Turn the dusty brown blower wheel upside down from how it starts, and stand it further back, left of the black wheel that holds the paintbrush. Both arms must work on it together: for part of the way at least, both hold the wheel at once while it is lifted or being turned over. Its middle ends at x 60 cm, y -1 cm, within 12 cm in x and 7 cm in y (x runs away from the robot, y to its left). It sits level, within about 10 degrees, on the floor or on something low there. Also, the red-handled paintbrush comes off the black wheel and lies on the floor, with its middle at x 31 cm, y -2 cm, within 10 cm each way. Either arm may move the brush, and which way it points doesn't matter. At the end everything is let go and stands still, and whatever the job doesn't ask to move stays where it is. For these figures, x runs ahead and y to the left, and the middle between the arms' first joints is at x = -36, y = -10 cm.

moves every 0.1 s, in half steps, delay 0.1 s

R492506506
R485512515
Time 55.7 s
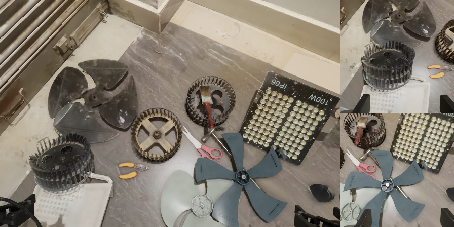C569 R590655248503588547600499496088 L407655256501588547600500497088

R463530534
R450542548
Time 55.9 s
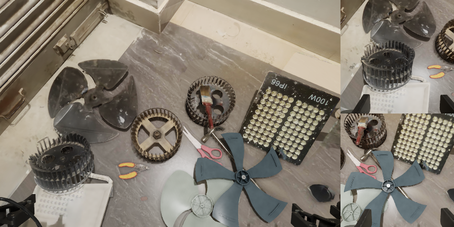C569 R588657250503588547600499496088 L407655256501588547600500497088

R431558565498500500493
R421564576498500500493
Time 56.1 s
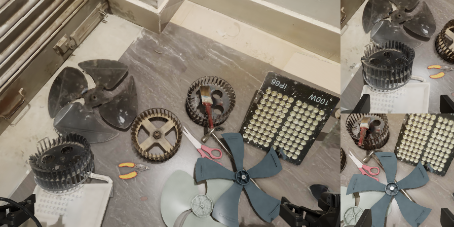C569 R583661255503588547600499496088 L407655256501588547600500497088

R414570582498500500491
R414572582
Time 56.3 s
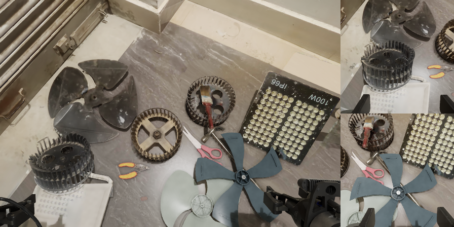C569 R576667262503589546600499496081 L407655256501588547600500497088

R413572580
R413572580498500500500
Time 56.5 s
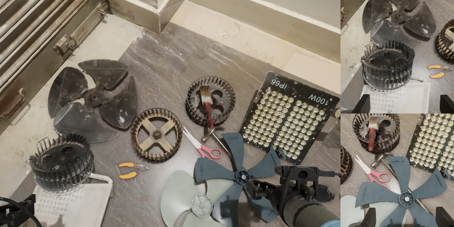C569 R568673269503589546600499496078 L407655256501588547600500497088

R414572582
R414572582
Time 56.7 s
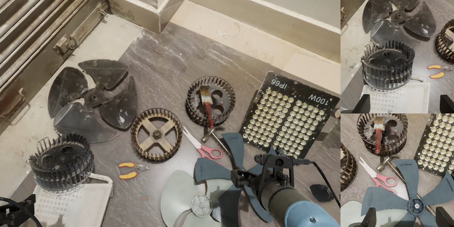C569 R560680276503589545600499496078 L407655256501588547600500497088

R414568582498500500494
R414568582498500500494
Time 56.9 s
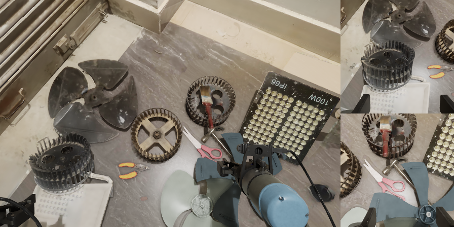C569 R553687284503589545600499496078 L407655256501588547600500497088

R414568584498500502492
R412570582
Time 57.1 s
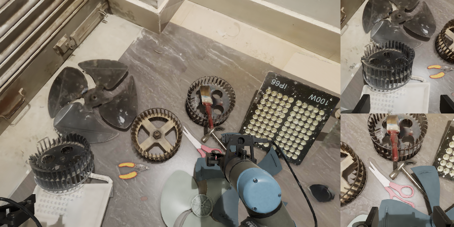C569 R545693291503590544600499496072 L407655256501588547600500497088

R412568582498500500495
R412570582
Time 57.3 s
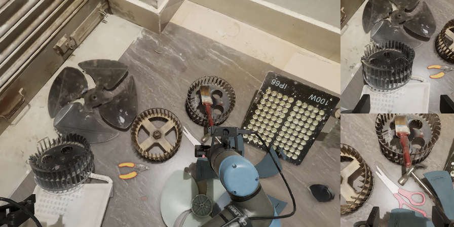C569 R537699298502590544600500496070 L407655256501588547600500497088

R414570584
R414570582498500502500
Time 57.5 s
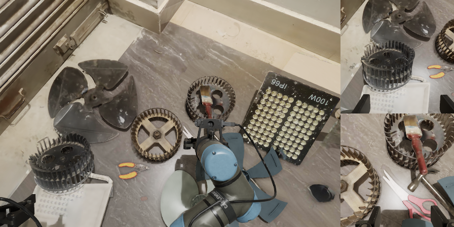C569 R529706306503590543600499496067 L407655256501588547600500497088

R423560571
R433554563
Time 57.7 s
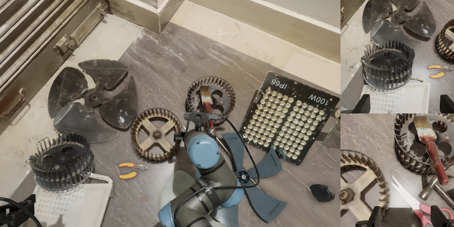C569 R521712313502590543600500496067 L407655256501588547600500497088

R454538542
R467526531
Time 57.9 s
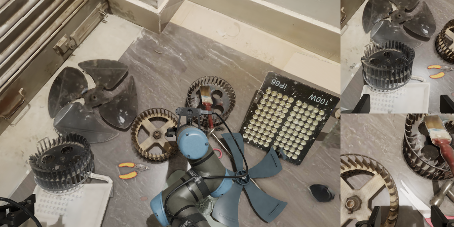C569 R516717318502591542600500496067 L407655256501588547600500497088

R485510513
R492504508
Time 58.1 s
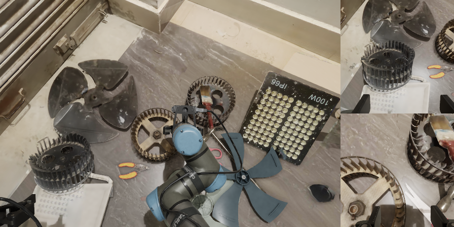C569 R513719321502591542600500496067 L407655256501588547600500497088

R498498502
hold
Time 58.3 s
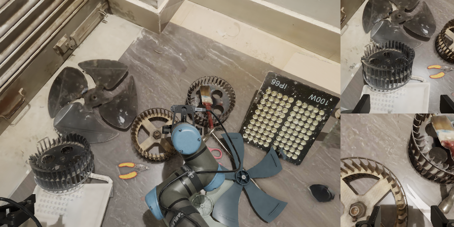C569 R513719321502591542600500496067 L407655256501588547600500497088

R498504500500500500493
R500512500500500500493
R500526502500500500488
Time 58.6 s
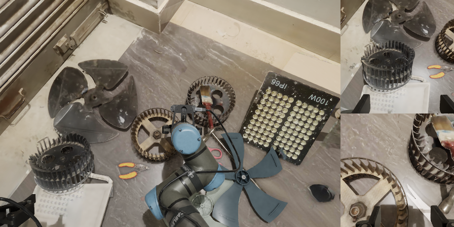C569 R513719321502591542600500496067 L407655256501588547600500497088

R500538502500500500495
R500554502500500500490
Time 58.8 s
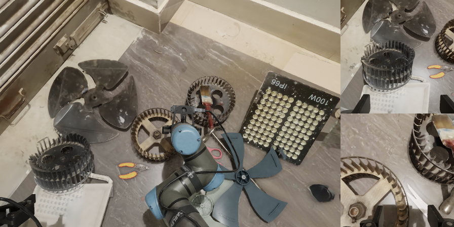C569 R513721321502591542600500496057 L407655256501588547600500497088

R502562502500500500495
R502568504500500500491
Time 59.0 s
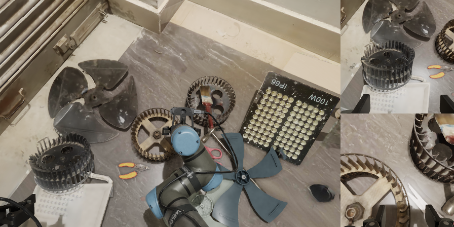C569 R513726322502590543600500496052 L407655256501588547600500497088

R502566504498500500495
R502560502
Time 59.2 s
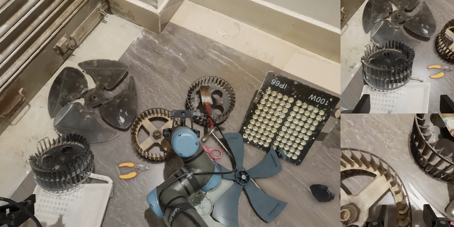C569 R513732322502590543600500496048 L407655256501588547600500497088

R502552502
R502536500
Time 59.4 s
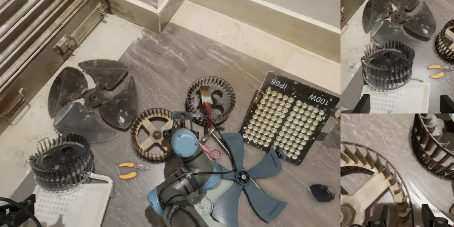C569 R513737322502591542600500496045 L407655256501588547600500497088

R500524500
R500512500
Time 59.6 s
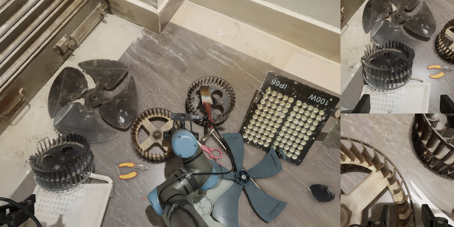C569 R513740322502591542600500496045 L407655256501588547600500497088

R500506500
R500500500500500500460
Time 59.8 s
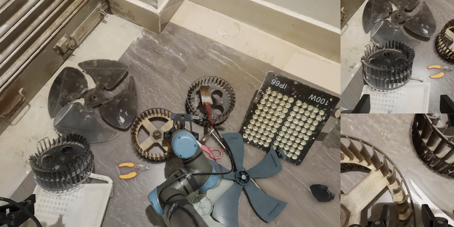C569 R513741322502591542600500496045 L407655256501588547600500497088

R500498498500500500460
R500498498500500500460
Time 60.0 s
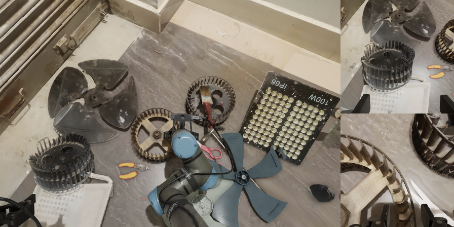C569 R513741322502591542600500496036 L407655256501588547600500497088

R500498498500500500472
R500500500500500500481
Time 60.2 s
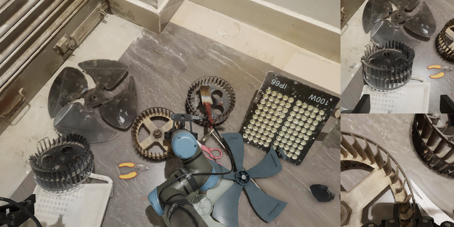C569 R513741322502591542600500496019 L407655256501588547600500497088

R500498500500500500481
R500498500500500500481
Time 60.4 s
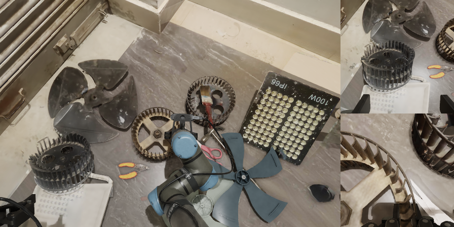C569 R513741322502591542600500496019 L407655256501588547600500497088

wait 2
R500490500
R500482500
R500462500 L500502502
R498446502 L502502504498500498500
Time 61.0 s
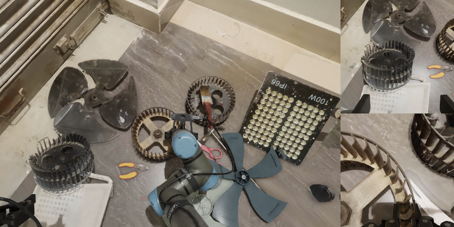C569 R513739322502591541600500496019 L407655256501588547600500497088

R494428498504502506490 L505512520493502488495
R492420494505506514490 L510522536489504478495
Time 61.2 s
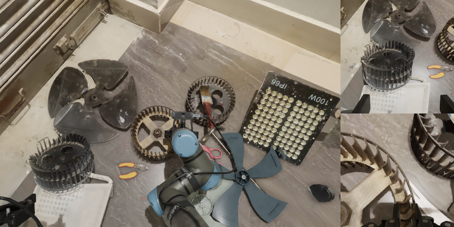C569 R513734322502591542600500496019 L408655256502588547600499497088

R485422483509510526490 L517536561484506465492
R481428477512512536490 L523544575480506457500
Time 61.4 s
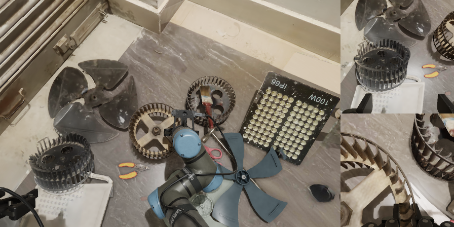C569 R512727321498590544600505494019 L409658260510590543600491495083

R473436471516514543490 L526552587476506449493
R467438471516516549490 L528554589474508447500
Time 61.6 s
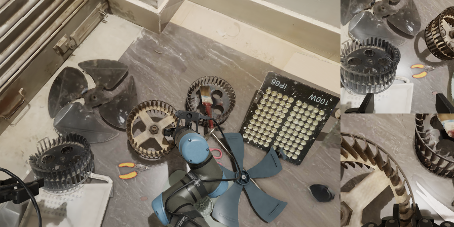C569 R510721319489587547598517490019 L411662267523590537597477495079

R463440472516518551490 L526554593474508445493
R459438472516516551490 L528554593474508445500
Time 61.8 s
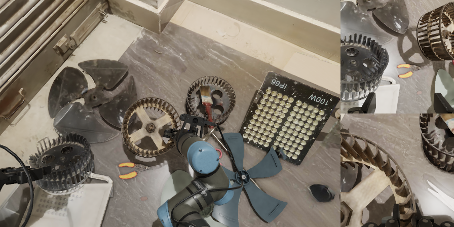C569 R507715316479582553594533486019 L413667275539587529592460495075

R453438472516516551490 L526554593474508447494
R449438472516516551490 L526552591476508447500
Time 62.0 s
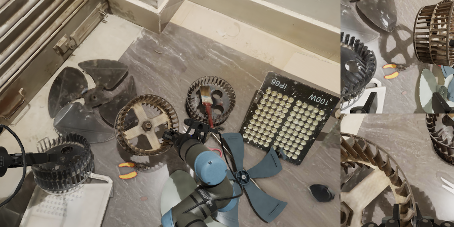C569 R503710314469575558586548484019 L416672284555581520583445497072

R445436476514518551490 L526550591476508447495
R443434479516516551490 L528550591476508445500
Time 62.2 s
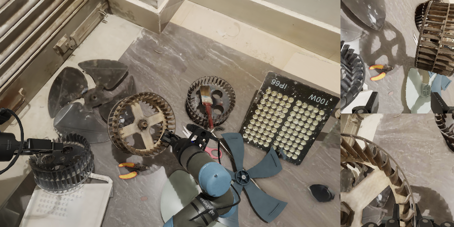C569 R499704311461566564576562482019 L418677292568572513573431500069

R439432481516516551490 L536542582474508445500
R437432481516516551490 L543536572474508445500
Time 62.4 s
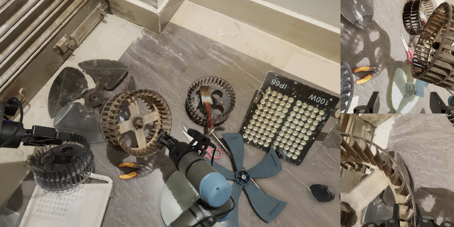C569 R493698309454556569564575482019 L421681300580560505560420504067

R433430483514518549490 L557518556474508447500
R431428483516518549490 L566510543476508447500
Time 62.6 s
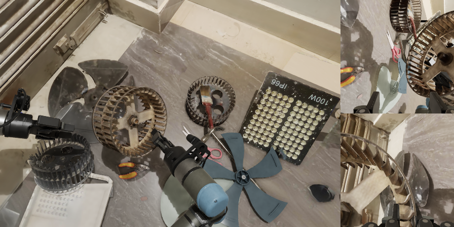C569 R488691308450544574550585483019 L425684306589545499545411510067

R437434487514516545490 L576498533476508447500
R446444490512512540490 L577496529474508445500
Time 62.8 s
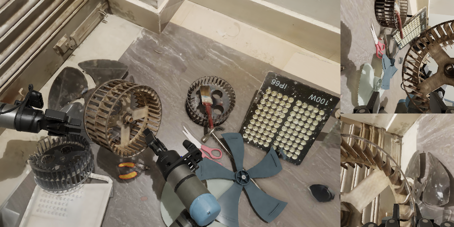C569 R481685306448533579535592485019 L431684310595529493530406517067

R462460496507508528490 L571494525476508451500
R472470495507506518490 L563496523480506457500
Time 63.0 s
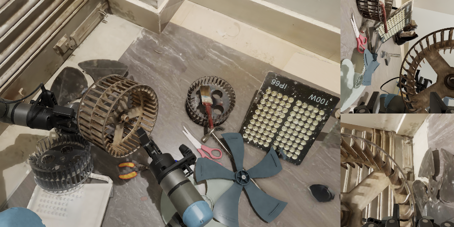C569 R477680305448524582524596487019 L438684312599512489514404524067

R488486499502504508490 L545496516487504471500
R494494500 L531498513491504480500
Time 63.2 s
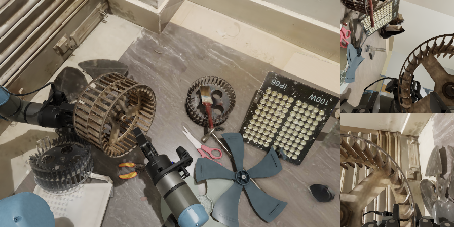C569 R475678305448520583520597488019 L442683314599501487505404529067

L512500505496502492500
L506502504
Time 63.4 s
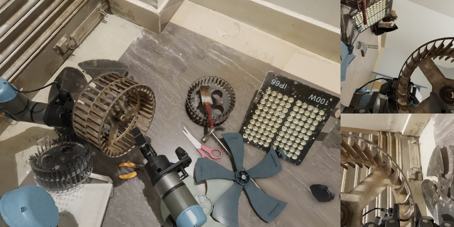C569 R474677305448520583518598488019 L446683315599493486498405532067

L500500500
hold
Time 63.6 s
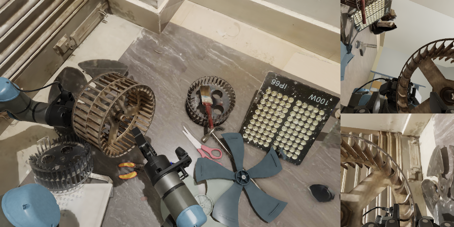C569 R474677305448519583518598488019 L446683315599492486497406533067

hold
L506498496500500500493
L512496491500500500493
L527492483500500498487
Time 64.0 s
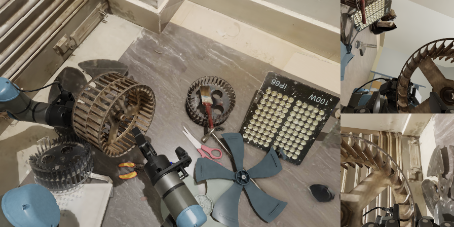C569 R474677305448519583518598488019 L446683315599492486497406533063

L539490476500500498493
L555486468500500498487
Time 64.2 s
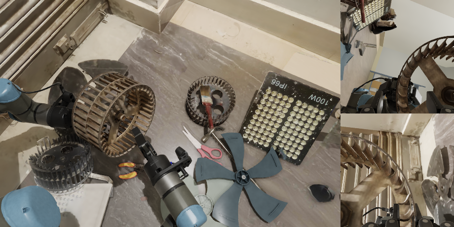C569 R474677305448519583518598488019 L448683314599492486497406533059

L560484463500500500493
L559484465500500500493
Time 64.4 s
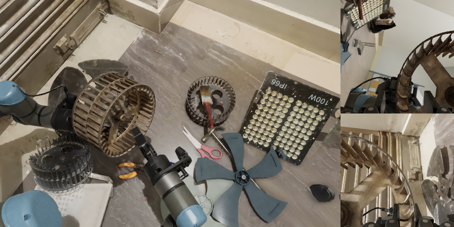C569 R474677305448519583518598488019 L454681310599491486496406533050

L551488470
L537492478
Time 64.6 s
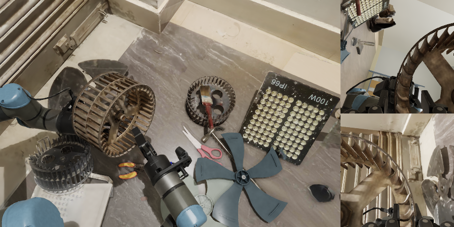C569 R474677305448519583518598488019 L459680307599491486496406533046

L525494485
L512496493
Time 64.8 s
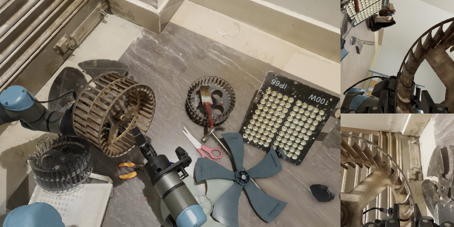C569 R474677305448519583518598488019 L462679305599491486496406533046

L506498498
L500500500500502500460
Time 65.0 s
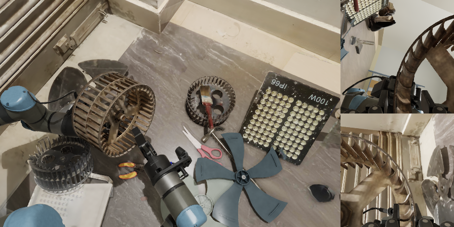C569 R474677305448519583518598488019 L463679305599491486496406533046

L498500500500502500460
L498500500500500500460
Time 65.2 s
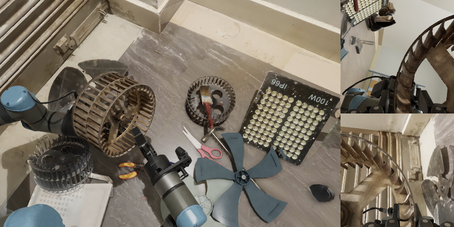C569 R474677305448519583518598488019 L463679305599491485496406533035

L498502500500500500474
R500506498 L500502500500498500481
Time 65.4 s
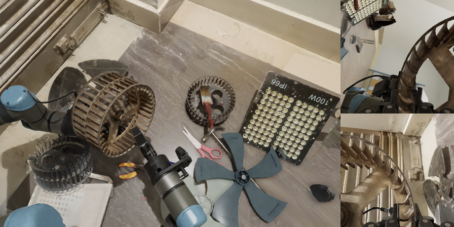C569 R474676305448519583518598489019 L463679305598491485497406533020

R500504498 L498500500502500500481
R500504500 L498500500500500500481
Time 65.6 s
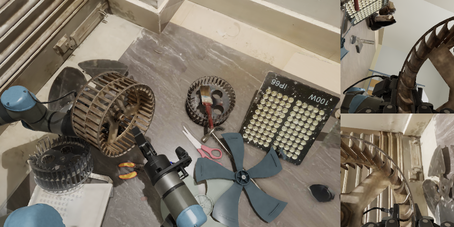C569 R474677305448519583518598489019 L463679305599491485496406533019

L498498502
R500504500
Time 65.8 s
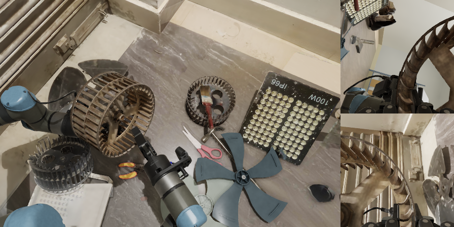C569 R474676305448519583518598489019 L463679305598491485496406533019

R500506500
R500506500
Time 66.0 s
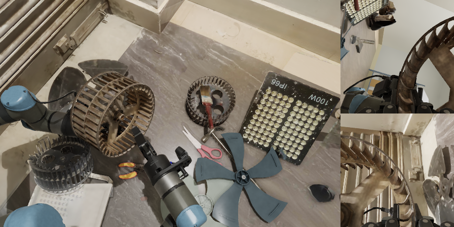C569 R474676305448519583518598489019 L463679305598491485497406533019

R500506500
R500502506502500502490 L498496508502498504490
R501500512504498506490 L499492514504498508490
R497492530509498516490 L495478532511498516490
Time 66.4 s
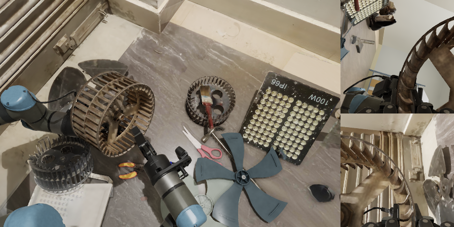C569 R474676306448518584517598490019 L463679305599492485497406533019

R496484544513498521490 L494468546515498521490
R493476560517498531490 L491456562519496531490
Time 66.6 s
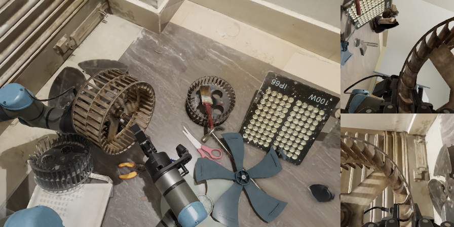C569 R474675308446512584512599493019 L462677308599498485502405530019

R493472568519496533490 L491450568522494535490
R491466572522496537490 L491444572524494537490
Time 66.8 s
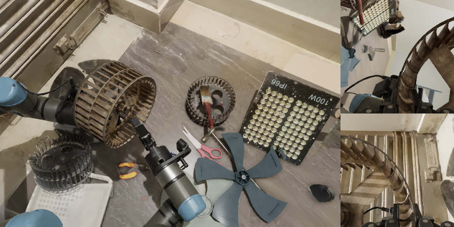C569 R473672314445502584502600499019 L462673314599508486511404524019

R491464572522496535490 L491442572524494537490
R493466566519496533490 L493444562519496533490
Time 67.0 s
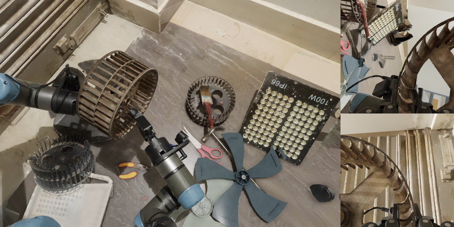C569 R472669321444489582490599506019 L461669320597521489522404517019

R493468558517496529490 L495448556517496529490
R496478542511498520490 L496462538513498519490
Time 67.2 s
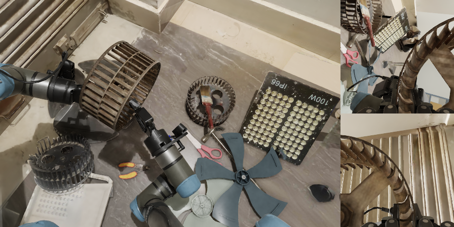C569 R471665326445478581479597512019 L460664326595531492532406512019

R497488528507498512490 L497474526511498514490
R501496512502500504534 L499486512506498506490
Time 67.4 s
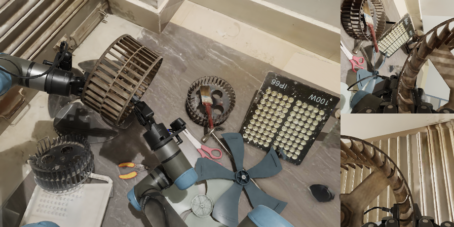C569 R471663330446472579473595516019 L460661329593537494538408509019

R502502506502500502534 L500492506
R508508496500500500534 L500496502
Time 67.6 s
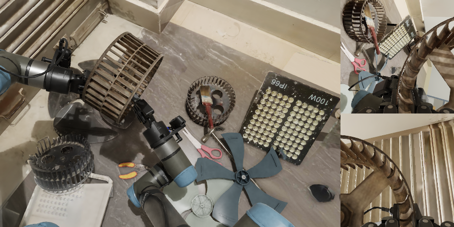C569 R471662331446470579472595516024 L460660330592539495539408507018

R510510490500500500524
R527516475498500500511 L500500502
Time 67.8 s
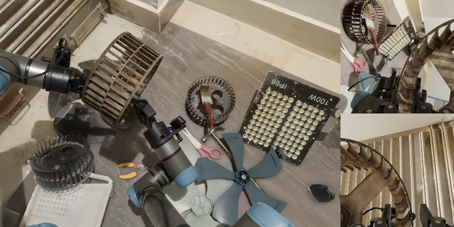C569 R471663331446470579472594517047 L460660330592539495539408507018

R540516462 L498500506
R558526451498498496500 L493506524
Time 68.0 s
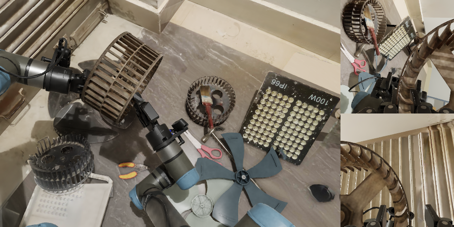C569 R474664328446470579472595516053 L460660330592539495539408507018

R568532451498496490500 L488514541
R575542469491490476500 L483530567500500504490
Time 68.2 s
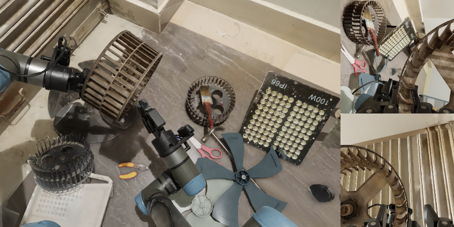C569 R479667324445472579473595515053 L459660333592539496539408507018

R573546485486486467500 L482540581500498508490
R573550511478480451500 L482560595507496522490
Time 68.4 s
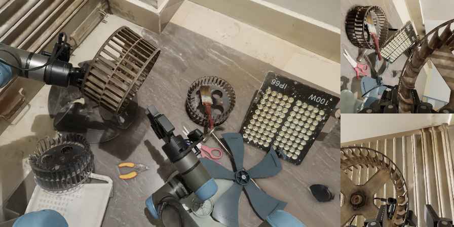C569 R486671321441478578480597512053 L457662339591540496541409507018

R571554521475476443500 L486574597509494530490
R571554531473472437500 L492594600516490543490
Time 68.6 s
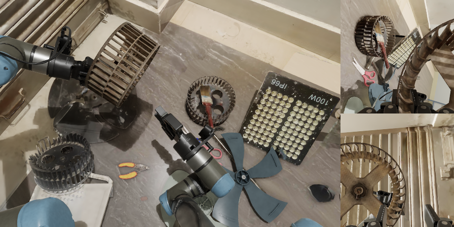C569 R492676322434494575495600504053 L456668347588547498547412506018

R571556531473472437500 L499602602516486549490
R571552531473472437500 L504608600518484555490
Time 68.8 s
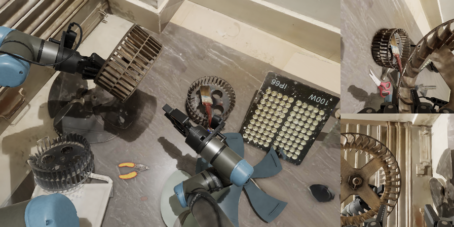C569 R499681325428514568515599495053 L455676357581558504558419503018

R573552531473474437500 L506602600518486555490
R573552531473472437500 L510606596519486557490
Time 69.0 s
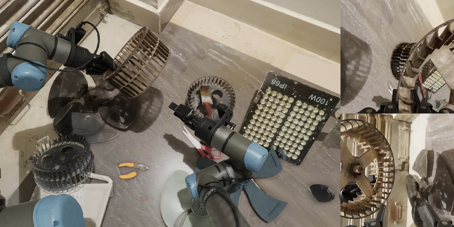C569 R505686328427534559535593489053 L455685366569571511572430502018

R573552531475472437500 L514602595521486557490
R573550531475472437500 L520598593521486557490
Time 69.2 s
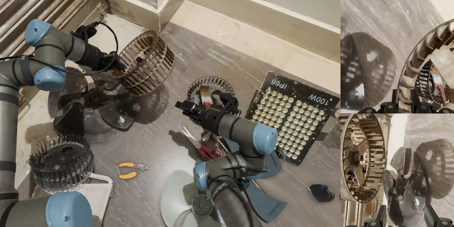C569 R512691331431553549554583485053 L456695375555582519583444501018

R575552531475472435500 L524598591521486557490
R575552531473474435500 L530596587520486555490
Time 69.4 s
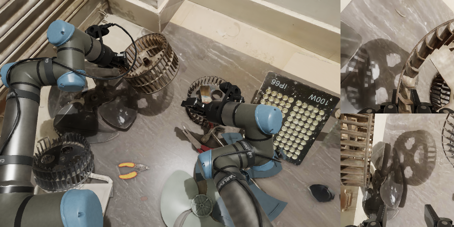C569 R519696334440570539571569485053 L458704383538589527592460502018

R577556531473472437500 L532596585520486555490
R575556531473474437500 L531596573516488547490
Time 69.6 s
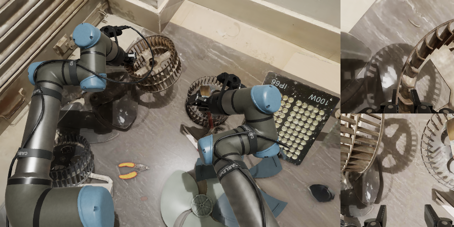C569 R526701337453584528584552486053 L460712391521592534597477504018

R575554531471472437500 L527594561514490539490
R567550527475476441500 L518590537509494524490
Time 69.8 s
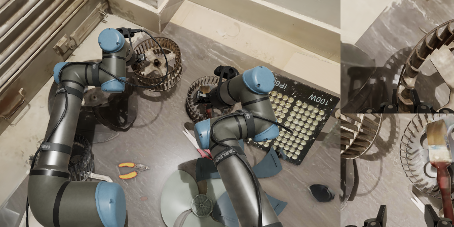C569 R533706340469594517594533490053 L463721397506592539599491507018

R561544523478476449500 L513586523507496514490
R541532516484484465500 L504572508502498506490
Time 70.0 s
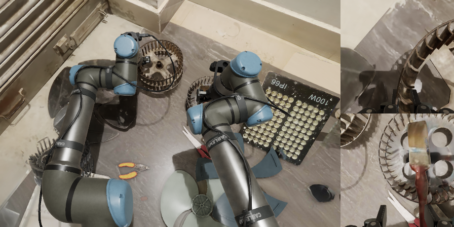C569 R539710342486599507599515496053 L465729401498591542600498508018

R529522511489488474500 L504568502
R512512503495496488500 L500548500
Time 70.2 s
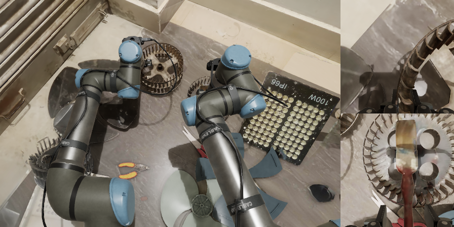C569 R543712344497600502600503500053 L465735401496590542600500509018

R504506500 L500536500
L500522500
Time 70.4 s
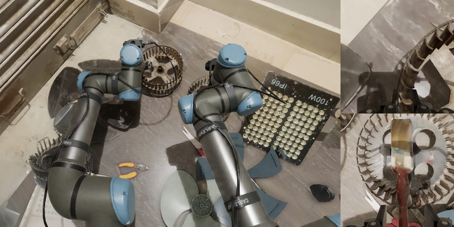C569 R544713344500600501600500502053 L465739401496591542600500509018

L500516500
L500510500
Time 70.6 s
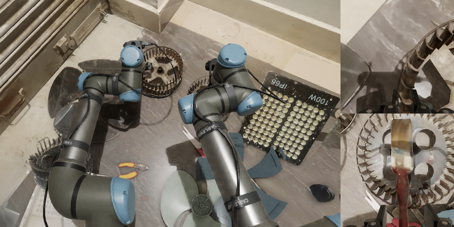C569 R544713344500600501600500502053 L465740401496591542600500509018

L500506500
hold
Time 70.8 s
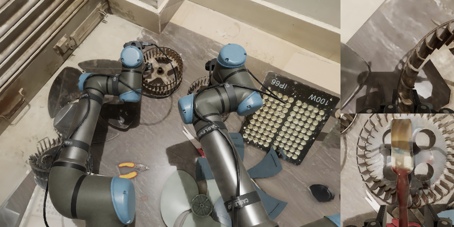C569 R544713344500600501600500502053 L465741401496591542600500509018

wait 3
R500506500 L500506500
R500510502 L500510500
R500526502 L500510500
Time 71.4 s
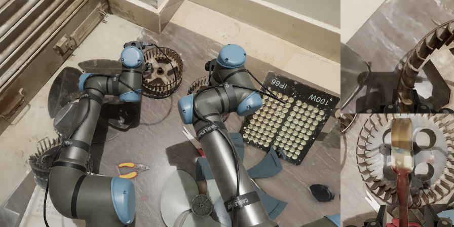C569 R544714344500600501600500502053 L465741401496591542600500509018

R500536504 L500506500
R502552504498500500494 L502500500500500500533
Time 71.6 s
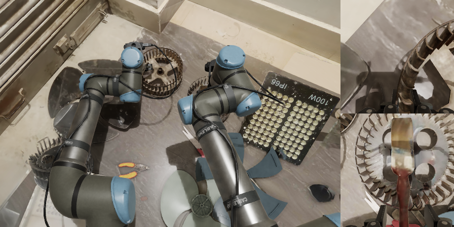C569 R544716344500600501600500502053 L465742402496591542600500509018

R502558504498500500494 L502498498500500500533
R502564504498500500493 L500492498500500500533
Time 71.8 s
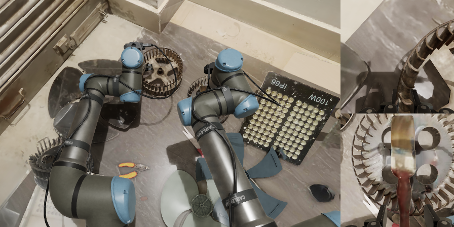C569 R544721344500600500600500502049 L465742401496591542600500509024

R502564504 L500486496500500500522
R502556504 L500462492500500500509
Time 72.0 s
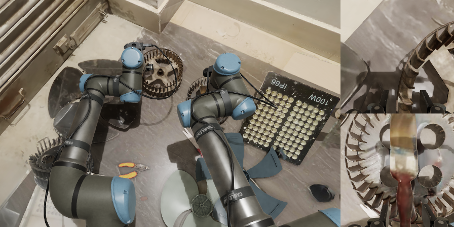C569 R544727345500600500600500502046 L465742401496591542600500509047

R502550504 L499446488
R502534502 L493422476
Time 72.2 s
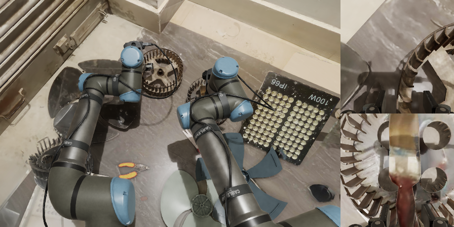C569 R544731345500600499600500502045 L465740401496591542600500509051

R502524502 L487412469
R502510502 L466406451
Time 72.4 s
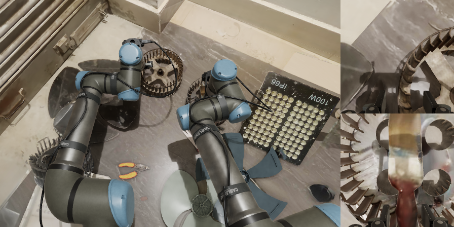C569 R544735345500600499600500502045 L465732399496591542600500509051

R502504502 L451410442
R502498502500498500460 L435414425
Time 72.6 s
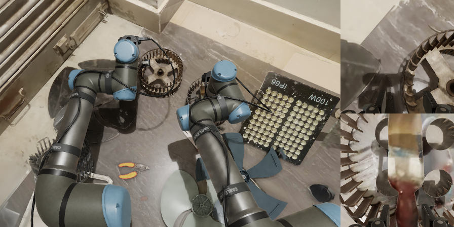C569 R544736345500600499600500502045 L462724394496591542600500509051

R502494502502498500460 L426416419
R502494502502500500460 L426426421
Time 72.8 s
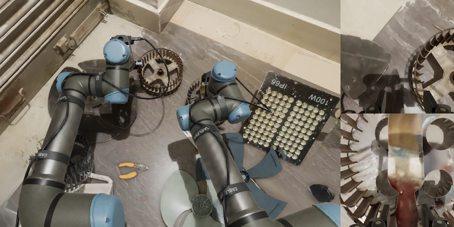C569 R544736345500600499600500502036 L456717388496591542600500509051

R502496500500500500472 L435436431
R500494500500500500479 L456454452
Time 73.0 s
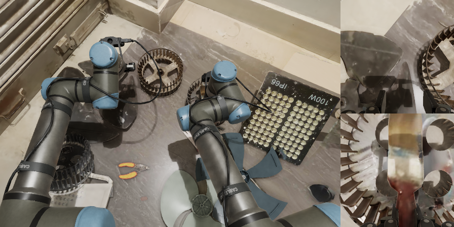C569 R544736345500600500600500502021 L449710381496591542600500509051

R500494500500500500479 L468468465
R502498502502502500479 L487484485
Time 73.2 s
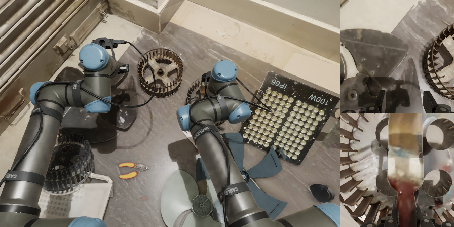C569 R544736345500600499600500503021 L445706376496591542600500509051

L494492492
hold
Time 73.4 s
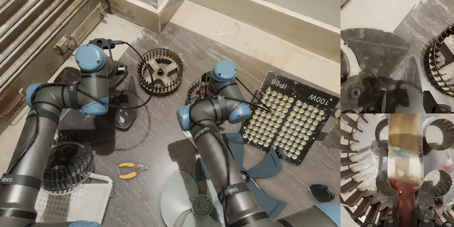C569 R544736345500600500600500502021 L444705375496591542600500509051

hold
hold
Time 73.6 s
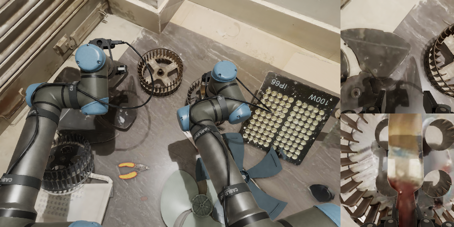C569 R544736345500600500600500502021 L444705375496591542600500509051

R500488500
R500478498504500502490
R500452494510500502490
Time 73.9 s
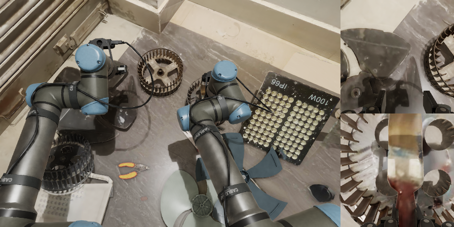C569 R544735345500600500600500502021 L444705375496591542600500509051

R500434490514500501490
R489422482518500499490
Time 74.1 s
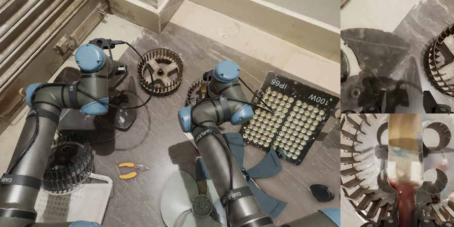C569 R544730345500600504600500502021 L444705375496591542600500509051

R475422477520498499490
R444444464522498501490
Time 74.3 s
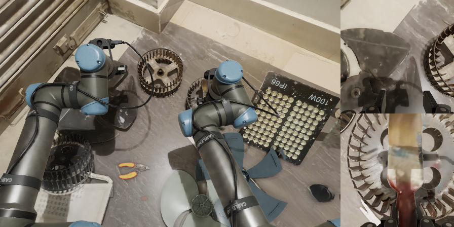C569 R543723343500600509600500502021 L444705375496591542600500509051

R420464458522498501490
R390492447520498501490
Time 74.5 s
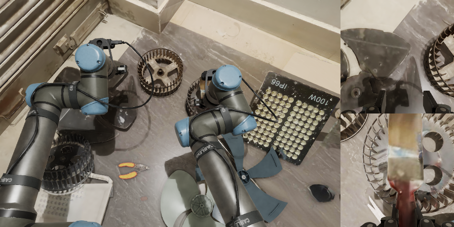C569 R538718340500599516600500503021 L444705375496591542600500509051

R377504443520498501490
R371520440520498501490
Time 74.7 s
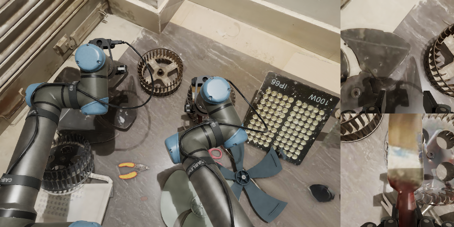C569 R528717335499597523600500504021 L444705375496591542600500509051

R375528442520500501490
R385550445514500499490
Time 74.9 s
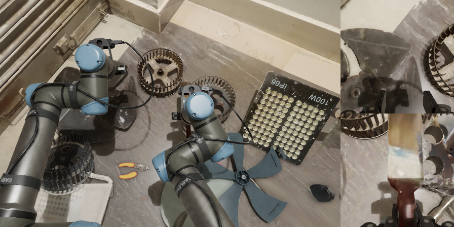C569 R517719330499596529600500504021 L444705375496591542600500509051

R394568449510500500490
R410594452
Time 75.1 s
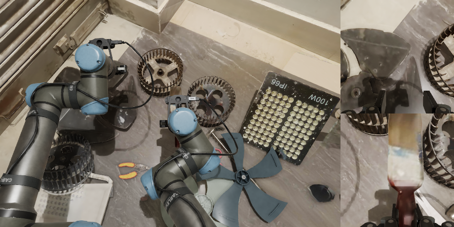C569 R506723325499594533600500504021 L444705375496591542600500509051

R420610456
R442616465
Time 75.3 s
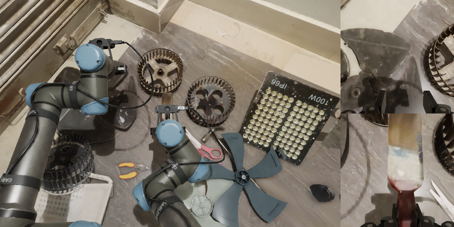C569 R498731321499594535600500504021 L444705375496591542600500509051

R455612472
R475596485
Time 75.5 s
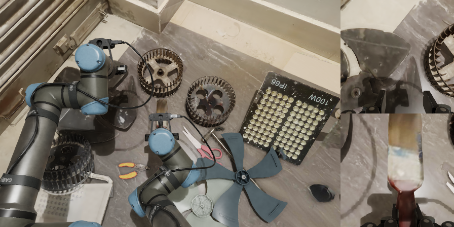C569 R494739318499594535600500504021 L444705375496591542600500509051

R486584491
R498562498
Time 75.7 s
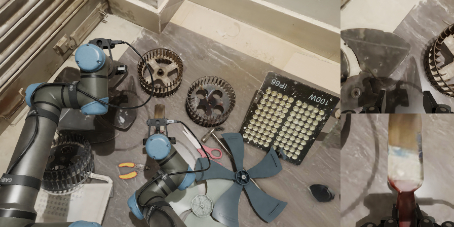C569 R491750317499594535600500504021 L444705375496591542600500509051

R500550496
R500530498
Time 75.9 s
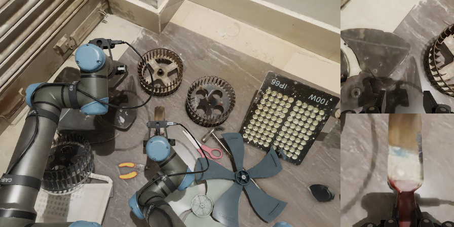C569 R490755316499594535600500504021 L444705375496591542600500509051

R500520498
R500510498
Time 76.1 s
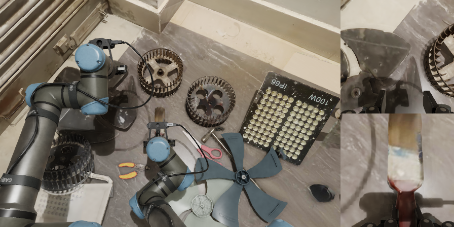C569 R490757316499594535600500504021 L444705375496591542600500509051

R500508498
R500506498
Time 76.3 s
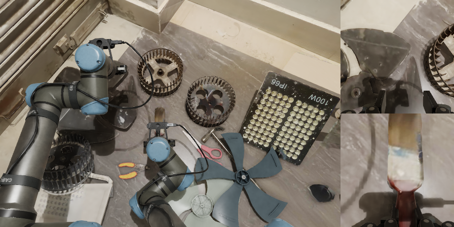C569 R490757316499594535600500504021 L444705375496591542600500509051

R500504498
R500504498
R500504498
hold
R500502500500500500525
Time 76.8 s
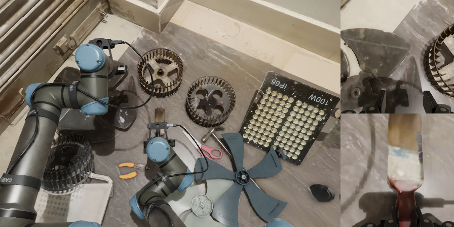C569 R490758316499594535600500504021 L444705375496591542600500509051

R500500500500500500525
R500494498500500500525
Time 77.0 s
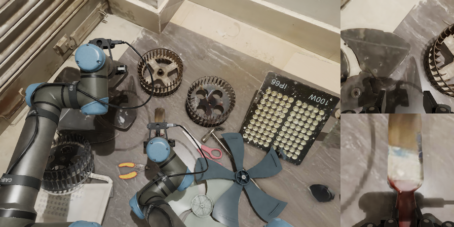C569 R490758316499594535600500504025 L444705375496591542600500509051

R502490498500500500515
R504472494
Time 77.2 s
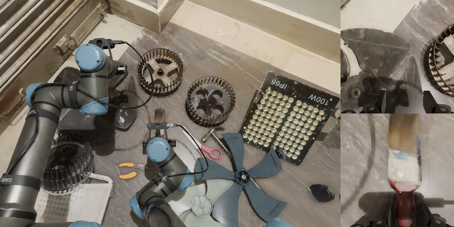C569 R490758316499594535600500504044 L444705375496591542600500509051

R508456494
R515430485
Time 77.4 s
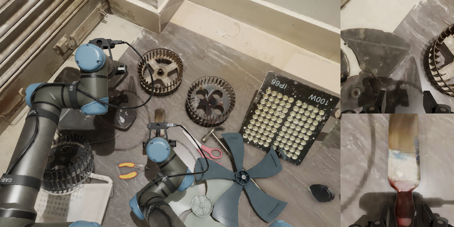C569 R491755316499594535600500504045 L444705375496591542600500509051

R521416481
R533402471
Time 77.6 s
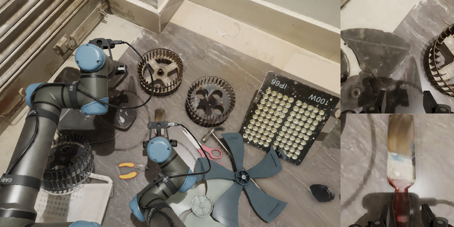C569 R492749314499594535600500504045 L444705375496591542600500509051

R539396466
R550392458
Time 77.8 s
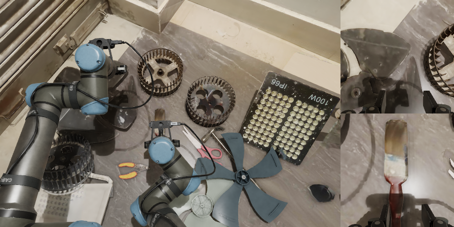C569 R495741312499594535600500504045 L444705375496591542600500509051

R554390454
R552404456
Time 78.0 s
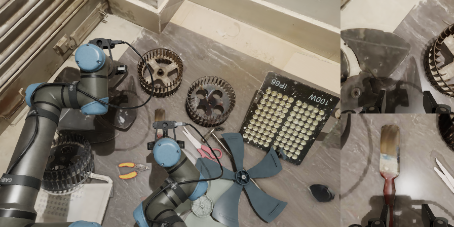C569 R499731308499594535600500504045 L444705375496591542600500509051

R542416462
R529444475
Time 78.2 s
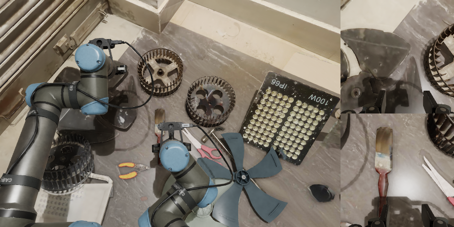C569 R504722304499594535600500504045 L444705375496591542600500509051

R521460481
R512482491
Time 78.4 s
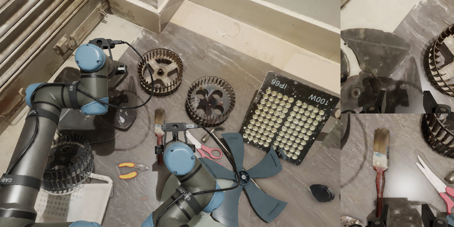C569 R506717301499594535600500504045 L444705375496591542600500509051

R506490496
hold
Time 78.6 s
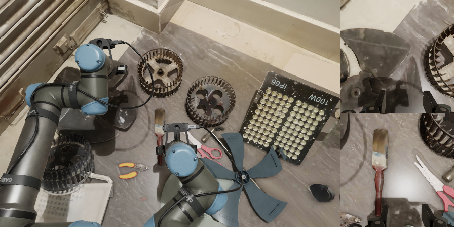C569 R507716301499594535600500504045 L444705375496591542600500509051

hold
hold
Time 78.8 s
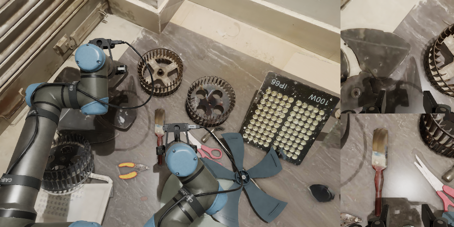C569 R507716301499594535600500504045 L444705375496591542600500509051

hold
hold
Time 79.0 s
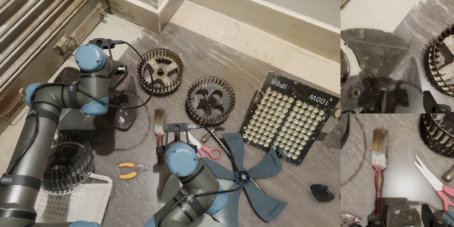C569 R507716301499594535600500504045 L444705375496591542600500509051

hold
hold
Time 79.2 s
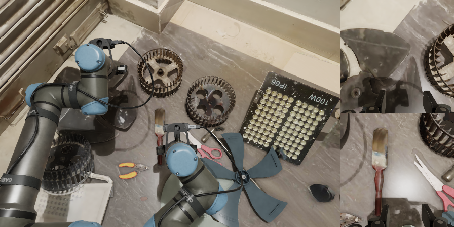C569 R507716301499594535600500504045 L444705375496591542600500509051

hold
hold
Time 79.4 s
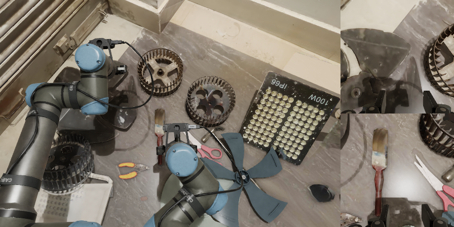C569 R507716301499594535600500504045 L444705375496591542600500509051

hold
hold
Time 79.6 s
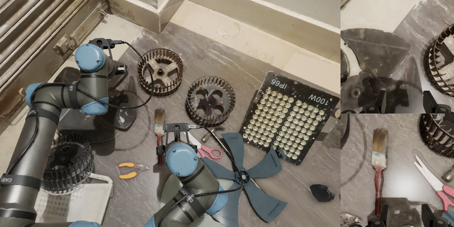C569 R507716301499594535600500504045 L444705375496591542600500509051

hold
hold
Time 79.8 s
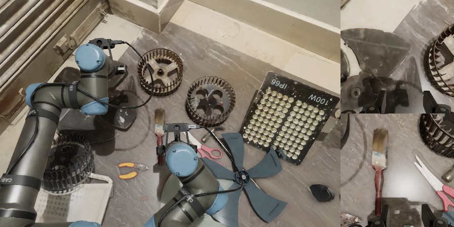C569 R507716301499594535600500504045 L444705375496591542600500509051

done
